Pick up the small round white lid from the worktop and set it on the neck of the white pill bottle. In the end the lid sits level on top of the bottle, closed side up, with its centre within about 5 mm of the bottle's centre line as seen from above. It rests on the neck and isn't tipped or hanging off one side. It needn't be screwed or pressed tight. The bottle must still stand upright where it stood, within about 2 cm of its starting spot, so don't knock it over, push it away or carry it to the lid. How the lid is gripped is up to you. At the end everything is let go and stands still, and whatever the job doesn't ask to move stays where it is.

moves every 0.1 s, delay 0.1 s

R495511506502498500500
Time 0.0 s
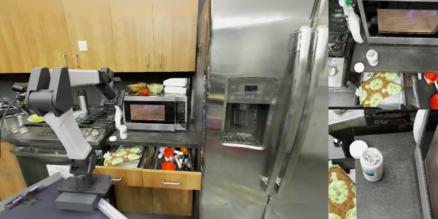C516 R429562451506566575599503489073

R490522512505496500500
R486538512503495501500
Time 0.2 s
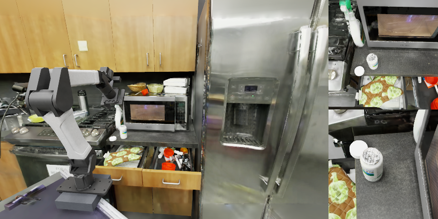C516 R429560456506559581599503491073

R484551506498494501500
R484552506498494502500
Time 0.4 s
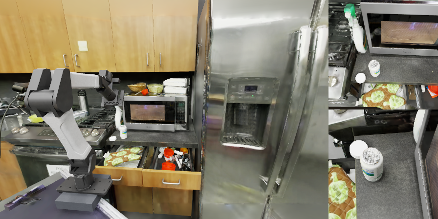C516 R427563458504557582600504492073

R483551507499493502500
R483555507497493502500
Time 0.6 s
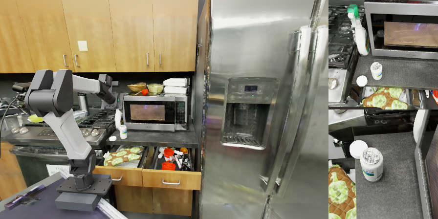C516 R425568462502551586600504496073

R483557506496493501500
R483556505496493501500
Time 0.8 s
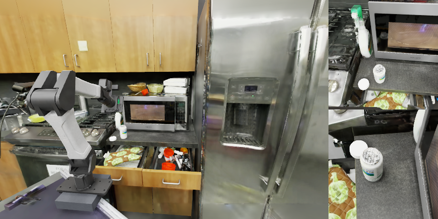C516 R423572464500549587600505498073

R484555504497493501500
R484554503497492501500
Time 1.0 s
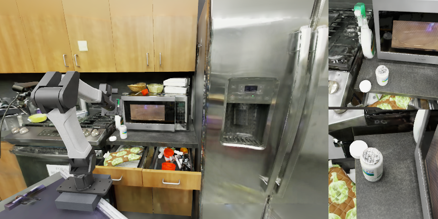C516 R421578468496545589600505501073

R484555502496492500500
R484555501496492500500
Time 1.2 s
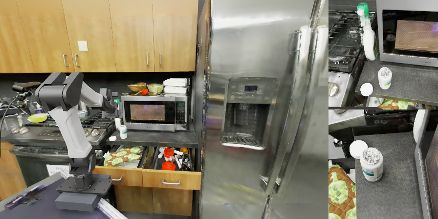C516 R419582471494542590600506504073

R484554501496493500500
R485554500496493500500
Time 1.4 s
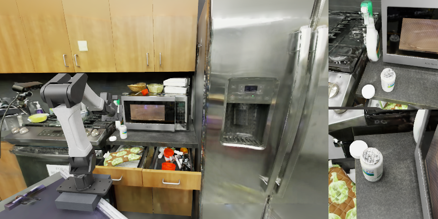C516 R417587474491539592600506507073

R485554499496493500500
R485554499496493499500
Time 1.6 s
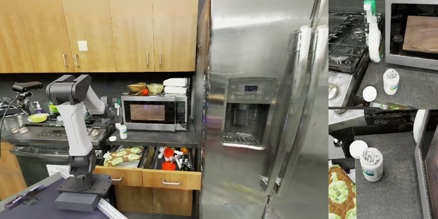C516 R415591477489536593599506510073

R485554498496493499500
R484553498496492499500
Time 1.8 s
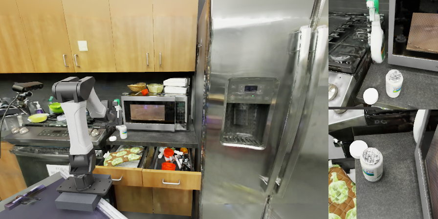C516 R413595479486533593599506512073

R485554497496492499500
R485554498496492499500
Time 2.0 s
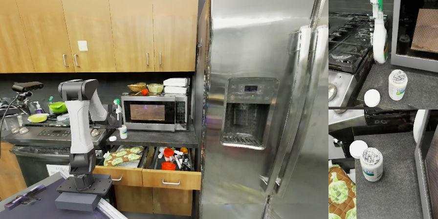C516 R411600482484530594599505515073

R484555497496492499500
R484553497496493499500
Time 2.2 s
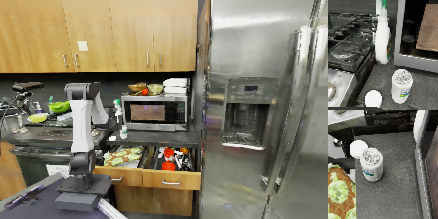C516 R409605484481528594598505518073

R485547497497493499500
R487539497497494499500
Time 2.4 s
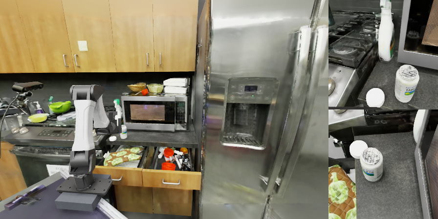C516 R407611484479528594598505521073

R491529497497495499500
R491522499498496499500
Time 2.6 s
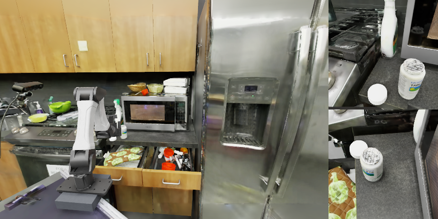C516 R406615484477528593597505522073

R492519501500496499500
R492521500499496499500
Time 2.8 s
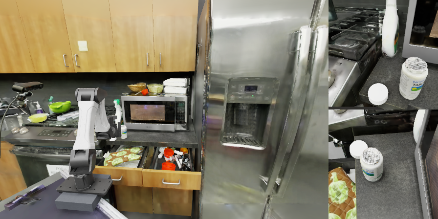C516 R406615486477525594597505523073

R492523498497496499500
R492522497497496499500
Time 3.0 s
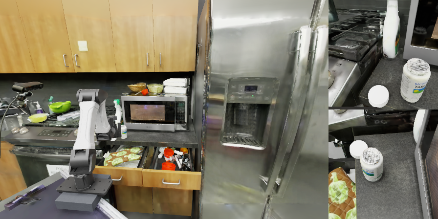C516 R405618486476526594597505524073

R492520498498496499500
R492520498498496499500
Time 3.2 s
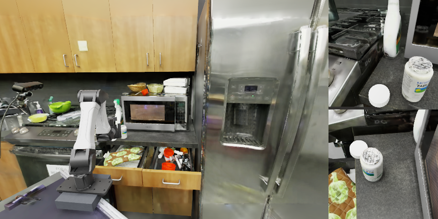C516 R405618487475524594597505524073

R493519496498496499500
R494517495497497499500
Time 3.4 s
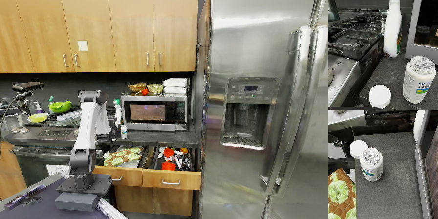C516 R404619488474524594597505525073

R495515494497497499500
R495514494497498499500
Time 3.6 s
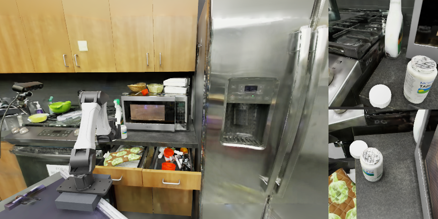C516 R404619488474523594597505526073

R496514494497498499500
R496515494496498499500
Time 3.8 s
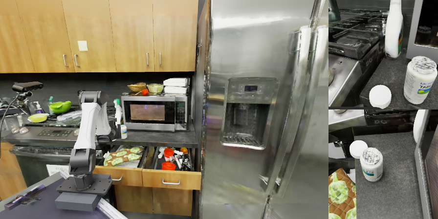C516 R404620488474524594596505526073

R497513494497498499500
R498507496
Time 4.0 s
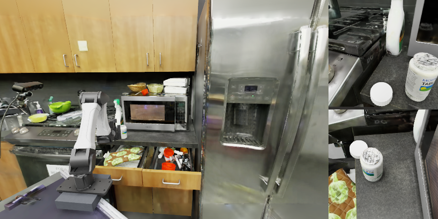C516 R403622487473525593596505527073

R499504497
R499502498
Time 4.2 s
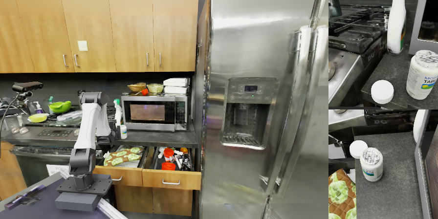C516 R403623487472526593596505527073

R500502498
R500502498
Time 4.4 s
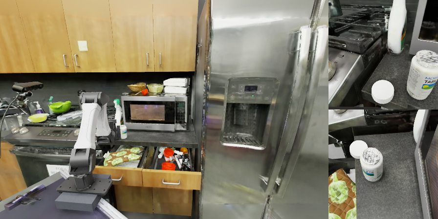C516 R403623487472526592596505528073

R500502498
R501502498
R501502498
R500502498
R500501498
R501501498
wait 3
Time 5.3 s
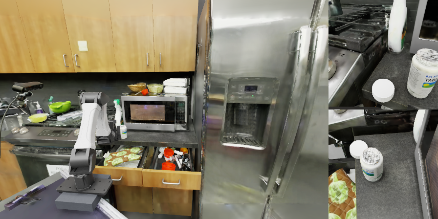C516 R403623486472526592596505528073

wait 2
R497506508
R493513516501499500500
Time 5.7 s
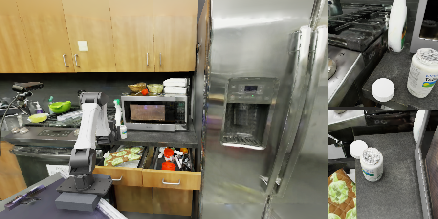C516 R403624486472526592596505528073

R493512516
R492505521
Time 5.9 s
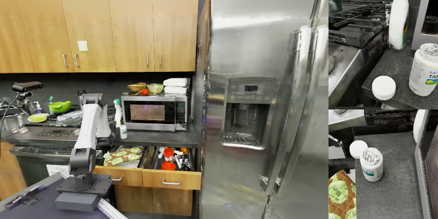C516 R402629487471528591596505528073

R493499525503500500500
R493497525503500500500
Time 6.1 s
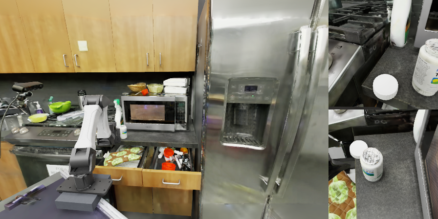C516 R400629490471527592596505529073

R495500521
R496501518
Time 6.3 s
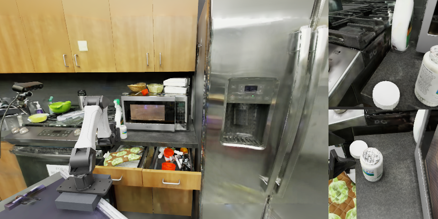C516 R399629493470527592595505530073

R497500517
R497499516
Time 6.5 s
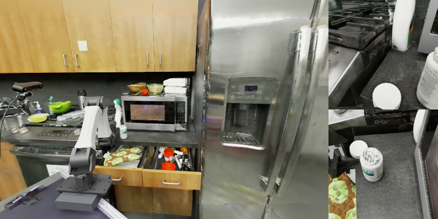C516 R399630494470527591595505530073

R498498516502500500500
R498499516
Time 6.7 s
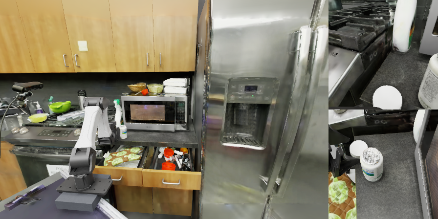C516 R398630496469527591595505530073

R498499515
R498499513
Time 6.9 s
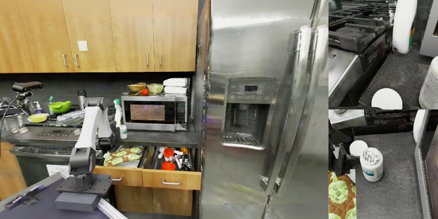C516 R398630497469526591595505530073

R499498511
R499498509
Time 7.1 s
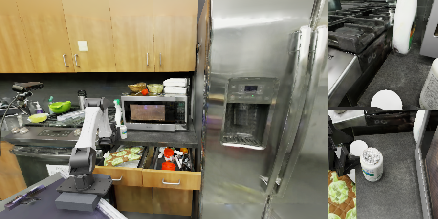C516 R398630498469526592595505530073

R499498508
R499498507
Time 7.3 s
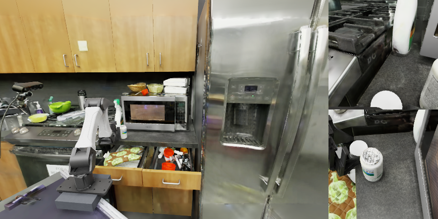C516 R398630498469526592595505530073

R499498507
R499497507
R499498506
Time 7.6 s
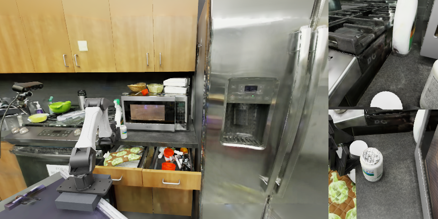C516 R397630499469526592595505531073

R500499504
hold
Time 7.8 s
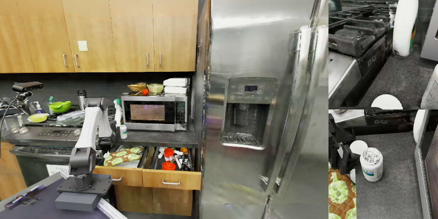C516 R397630500469525592595505531073

hold
hold
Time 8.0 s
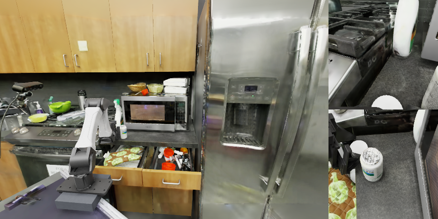C516 R397630500469525592595505531073

hold
hold
R501499500500501500466
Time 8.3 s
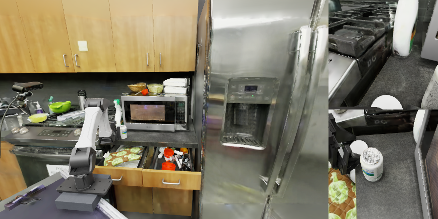C516 R397630500469525592595504531073

R501500500500500500466
R500500500500500500480
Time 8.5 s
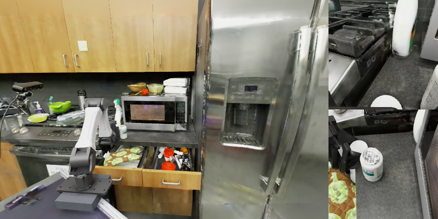C516 R397630500470525592595504530049

R500499500500500500491
R500500500500500500491
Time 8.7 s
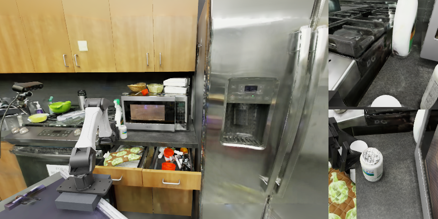C516 R397630500470525592595504530049

R500499500500500500491
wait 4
R500482503503500500490
R499465507506500501490
R499444508507500501490
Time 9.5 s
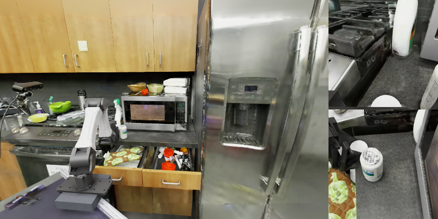C516 R397630500470526592595505530049

R499424509508500501490
R499412508509500501490
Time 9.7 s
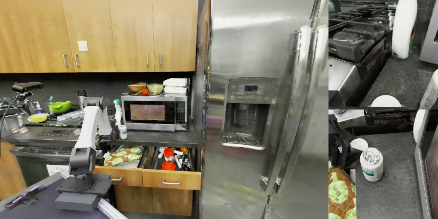C516 R397625501470526592595505530049

R500413504508500501490
R509429494504503500490
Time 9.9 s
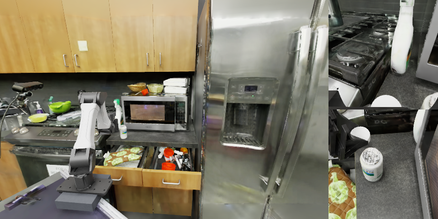C516 R397608503470523593595504530048

R518440487503507500490
R526461480502511501490
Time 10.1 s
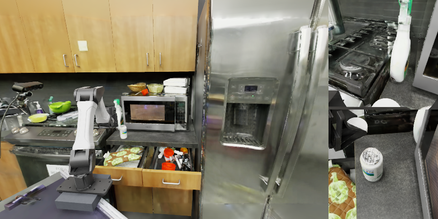C516 R398599502471523593596503529048

R529483476500513501490
R531501476497513501490
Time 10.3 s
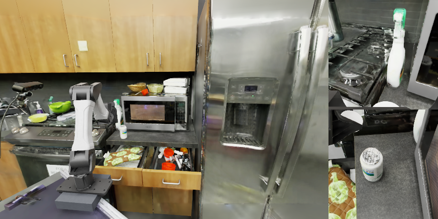C516 R401594499475521595597502525048

R529507478497513501490
R521500485499509502490
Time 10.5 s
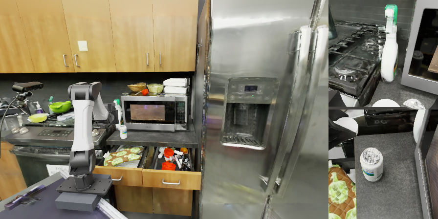C516 R405598495481525595598502519048

R517494488501508502490
R516490489502507502490
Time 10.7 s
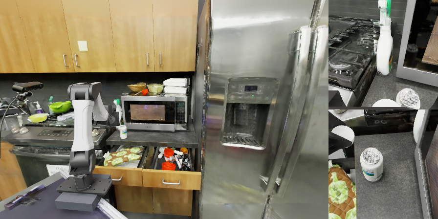C516 R407599494484527595599502516048

R516491488502507502490
R515491490502507503490
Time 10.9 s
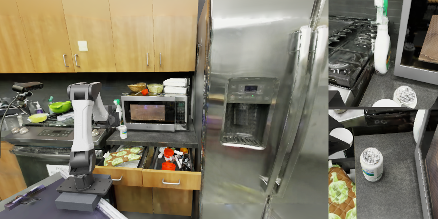C516 R409599493487527595599502513048

R514492490502506503490
R513492490502506503490
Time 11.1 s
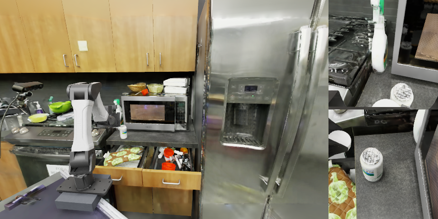C516 R410600492488528595599502512048

R513492490502506502490
R512491491502505502490
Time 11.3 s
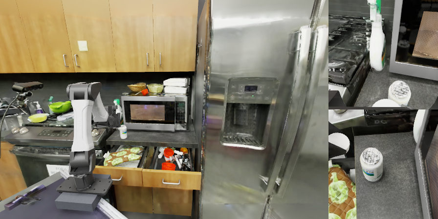C516 R411600491491528595600502509048

R510490493502504502490
R509490495503503503490
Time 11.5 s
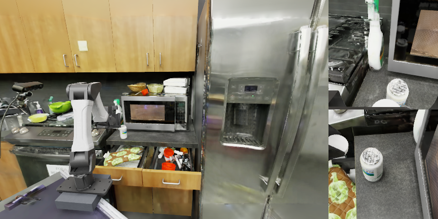C516 R412600490492528596600502508048

R507490495503503503490
R506491495502502502490
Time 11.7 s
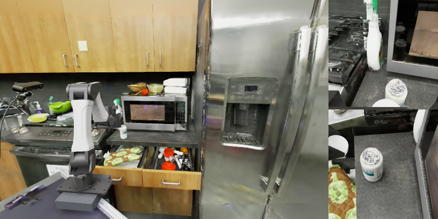C516 R413600490492528596600502507048

R505492495502502502490
R505491495502502502490
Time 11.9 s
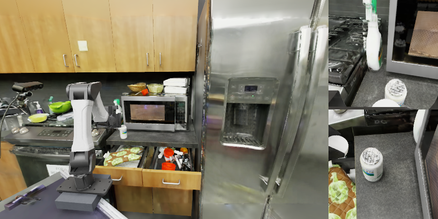C516 R413600490492528596600502507048

R504492496502502502490
R503495498
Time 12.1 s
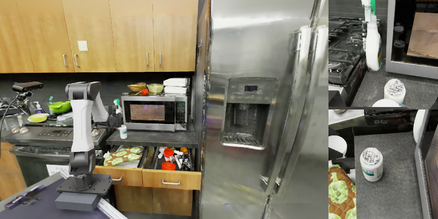C516 R414598489493527596600503506048

R501498499
hold
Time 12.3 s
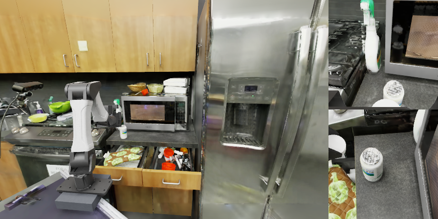C516 R414598489494526596600504506048

hold
hold
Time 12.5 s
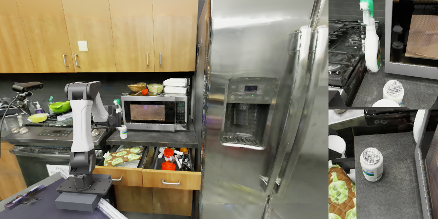C516 R414598489494526596600504505048

hold
R502498505504500500490
R503496510508501500490
R504500513510502499490
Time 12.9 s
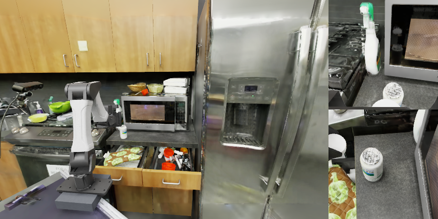C516 R414592491494517598600504505048

R503512513507502499490
R504521515504502499490
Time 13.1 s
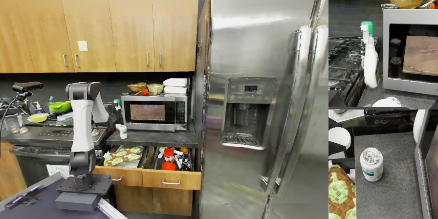C516 R415590494495509600600504504048

R505519518505502498490
R506514525505501498490
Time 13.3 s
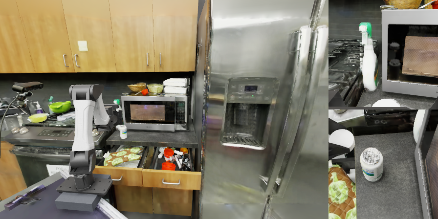C516 R416592495496505600600504504048

R507510529504501498490
R506506528503501498490
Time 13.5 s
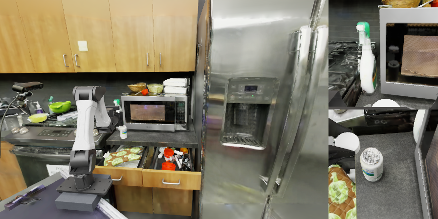C516 R417593499498502600600504502048

R503507524503500498490
R502509521
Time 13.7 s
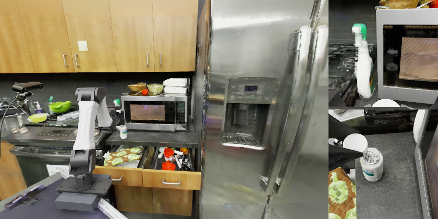C516 R418592501498500600600504502048

R502512518501499498490
R501512516
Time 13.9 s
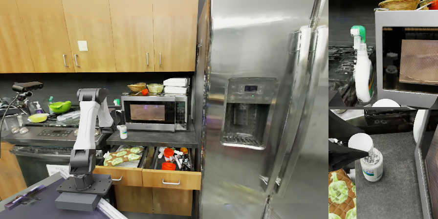C516 R418592504499499600600504501048

R500511513
R498512511
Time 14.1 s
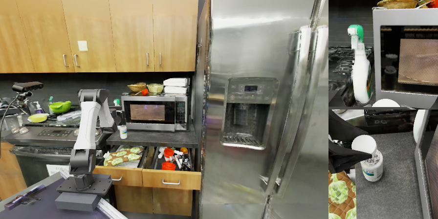C516 R419593506499498600600504501048

R498514510
R498517509
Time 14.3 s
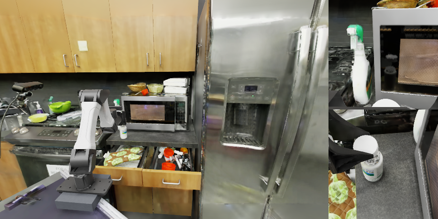C516 R419594506499498600600504501048

R498516508
R498512507
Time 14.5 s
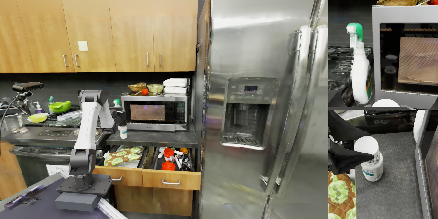C516 R419595506499498600600504501048

R498509507
R498508508
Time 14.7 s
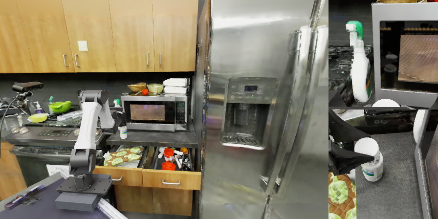C516 R419596506499498600600504501048

R498508508
R498508507
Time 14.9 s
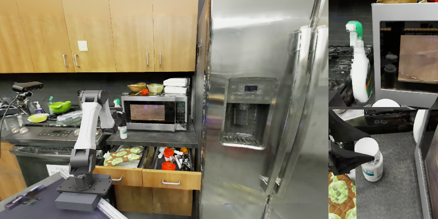C516 R419596507499498600600504501048

R498508504
R498505503
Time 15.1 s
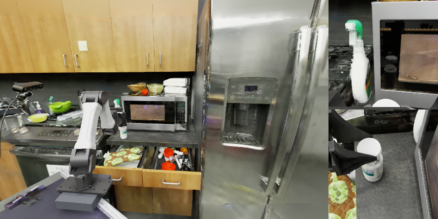C516 R419597507499499600600503501048

R499502502
hold
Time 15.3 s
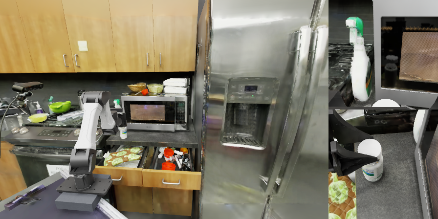C516 R419597508498499600600503502048

hold
hold
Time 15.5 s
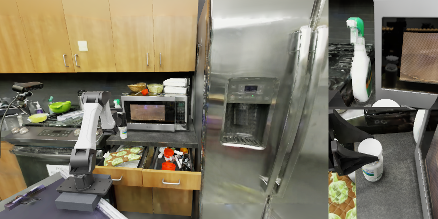C516 R419597508498499600600502502048

R500503500
R500505500
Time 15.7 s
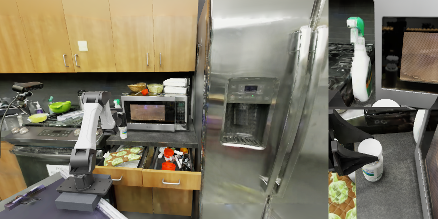C516 R419598508498499600600502502048

R500507499499501500490
R500507499
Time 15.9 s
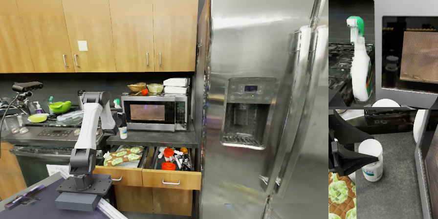C516 R419599508498499600600502502048

R500507499498501500490
R500507499
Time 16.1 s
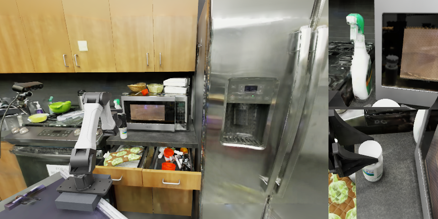C516 R419600508498500600600502502048

R500508499
R500510498498501500490
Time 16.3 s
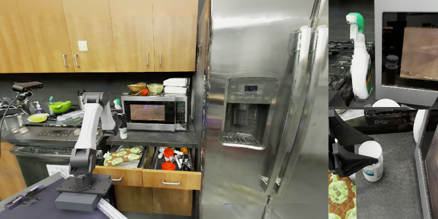C516 R419600508498500600600502502048

R500511498497501500490
R500508498
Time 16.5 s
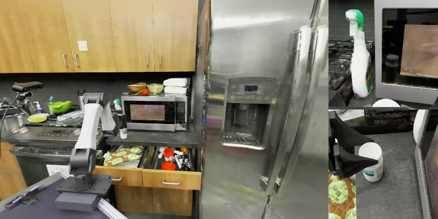C516 R419602508498501600600502502048

R500506498
R500505498
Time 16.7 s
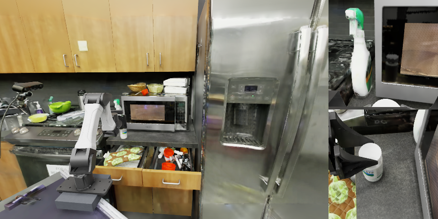C516 R419603508498501600600502502048

R500504498
R500504498
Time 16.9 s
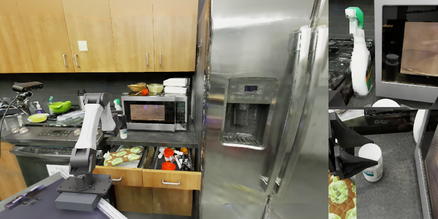C516 R419603508498501600600502502048

R500504498
R500504498
R500504498
R499503498
R500503498
R501503499
R501503499
R501503499
R501503499
R502503499
R501503499
R501503499
R501503499
R501503499
R500503499
R500503499
R501503499
R501502499
R500502499
R500502499
R500502499
R500502499499500500522
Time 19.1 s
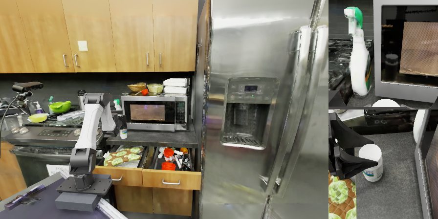C516 R419603508498501600600502502048

R500502499499500500522
R499501499499499500516
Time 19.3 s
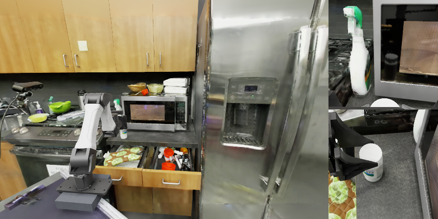C516 R420605507499504600600502501072

R498493501
R497490502503498500500
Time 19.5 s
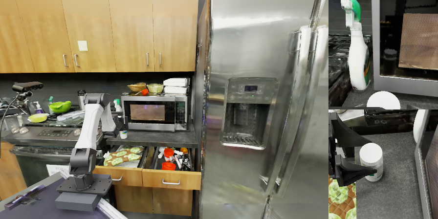C516 R420606507499505600600502500071

R497490502503498500500
R497490502
R498489491
R498487481
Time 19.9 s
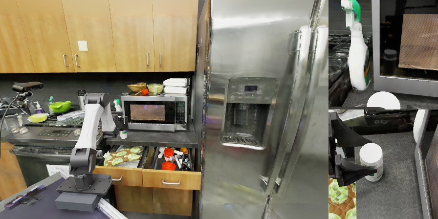C516 R420606506499504600600502501070

R497484471499499501500
R497477472499499501500
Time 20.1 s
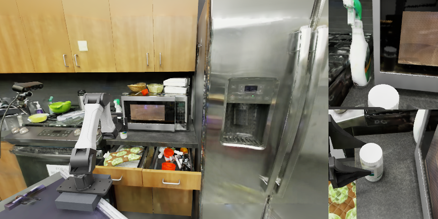C516 R420608500499507600600502501070

R497472477500499501500
R497477485
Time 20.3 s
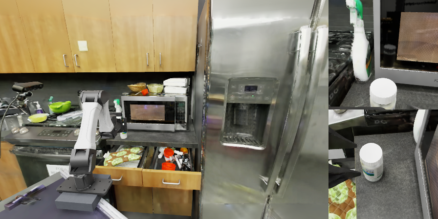C516 R420604496499508600600502501070

R497484487500499501500
R497488487498499502500
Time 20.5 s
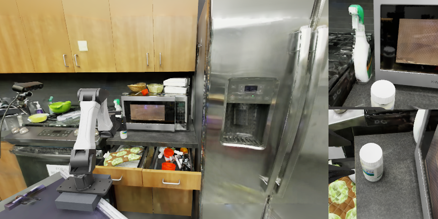C516 R420602494499509600600502501070

R497487488
R497484491500499502500
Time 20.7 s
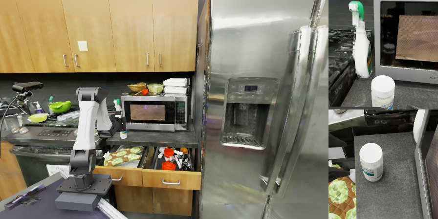C516 R420602491499512599600502500070

R497485492
R497487492500499502500
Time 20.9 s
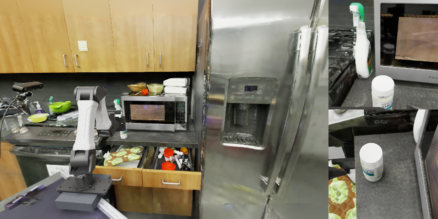C516 R420601490499513599600502500070

R497488492
R497488492500499502500
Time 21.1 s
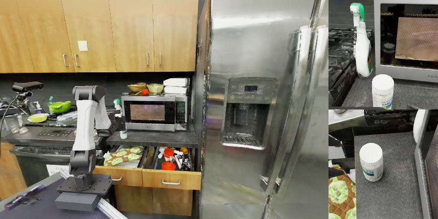C516 R420601488499514599600502500070

R497489495
R496489498
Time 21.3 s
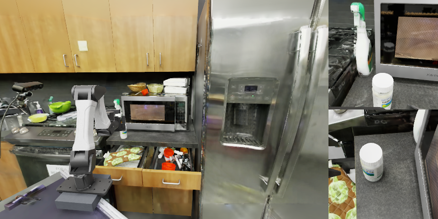C516 R420601487499515599600502500070

R496490500
R497492499
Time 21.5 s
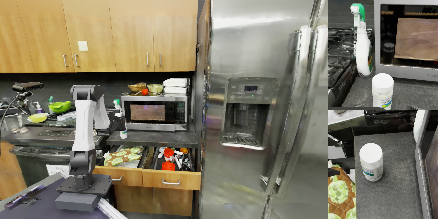C516 R420600487499515599600502500070

R497492499
R497492499
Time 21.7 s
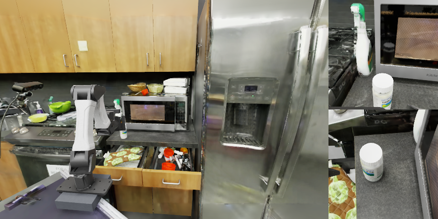C516 R420600487499515599600502501070

R497493500
R497496500
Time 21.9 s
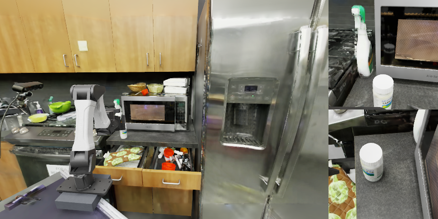C516 R420598487499513599600503501070

R498499500
hold
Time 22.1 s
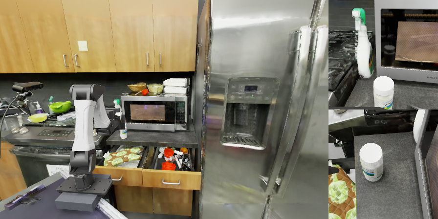C516 R420598487499513599600503501070

hold
hold
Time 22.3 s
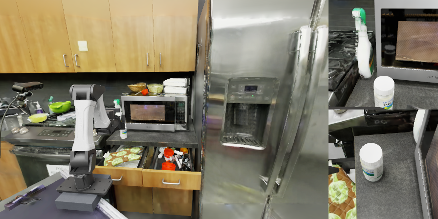C516 R419598487498513599600504501070

hold
hold
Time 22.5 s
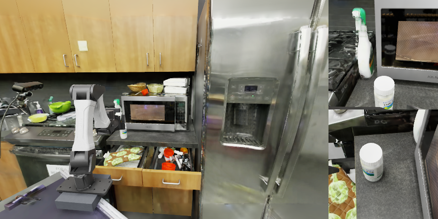C516 R419598487498513599600504501070

hold
hold
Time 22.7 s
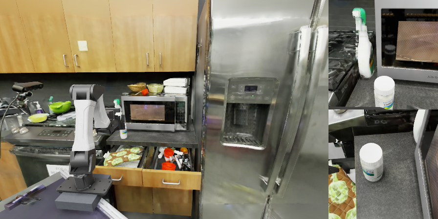C516 R419598487498513599600504501070

hold
hold
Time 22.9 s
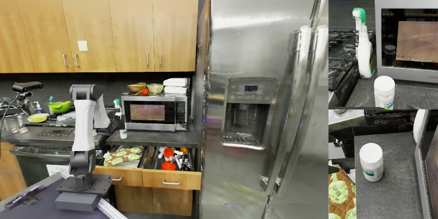C516 R419598487498513599600504501070

hold
hold
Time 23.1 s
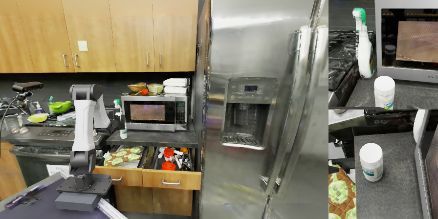C516 R419598487498513599600504501070

hold
hold
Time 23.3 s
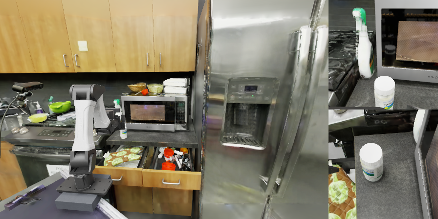C516 R419598487498513599600504501070

done
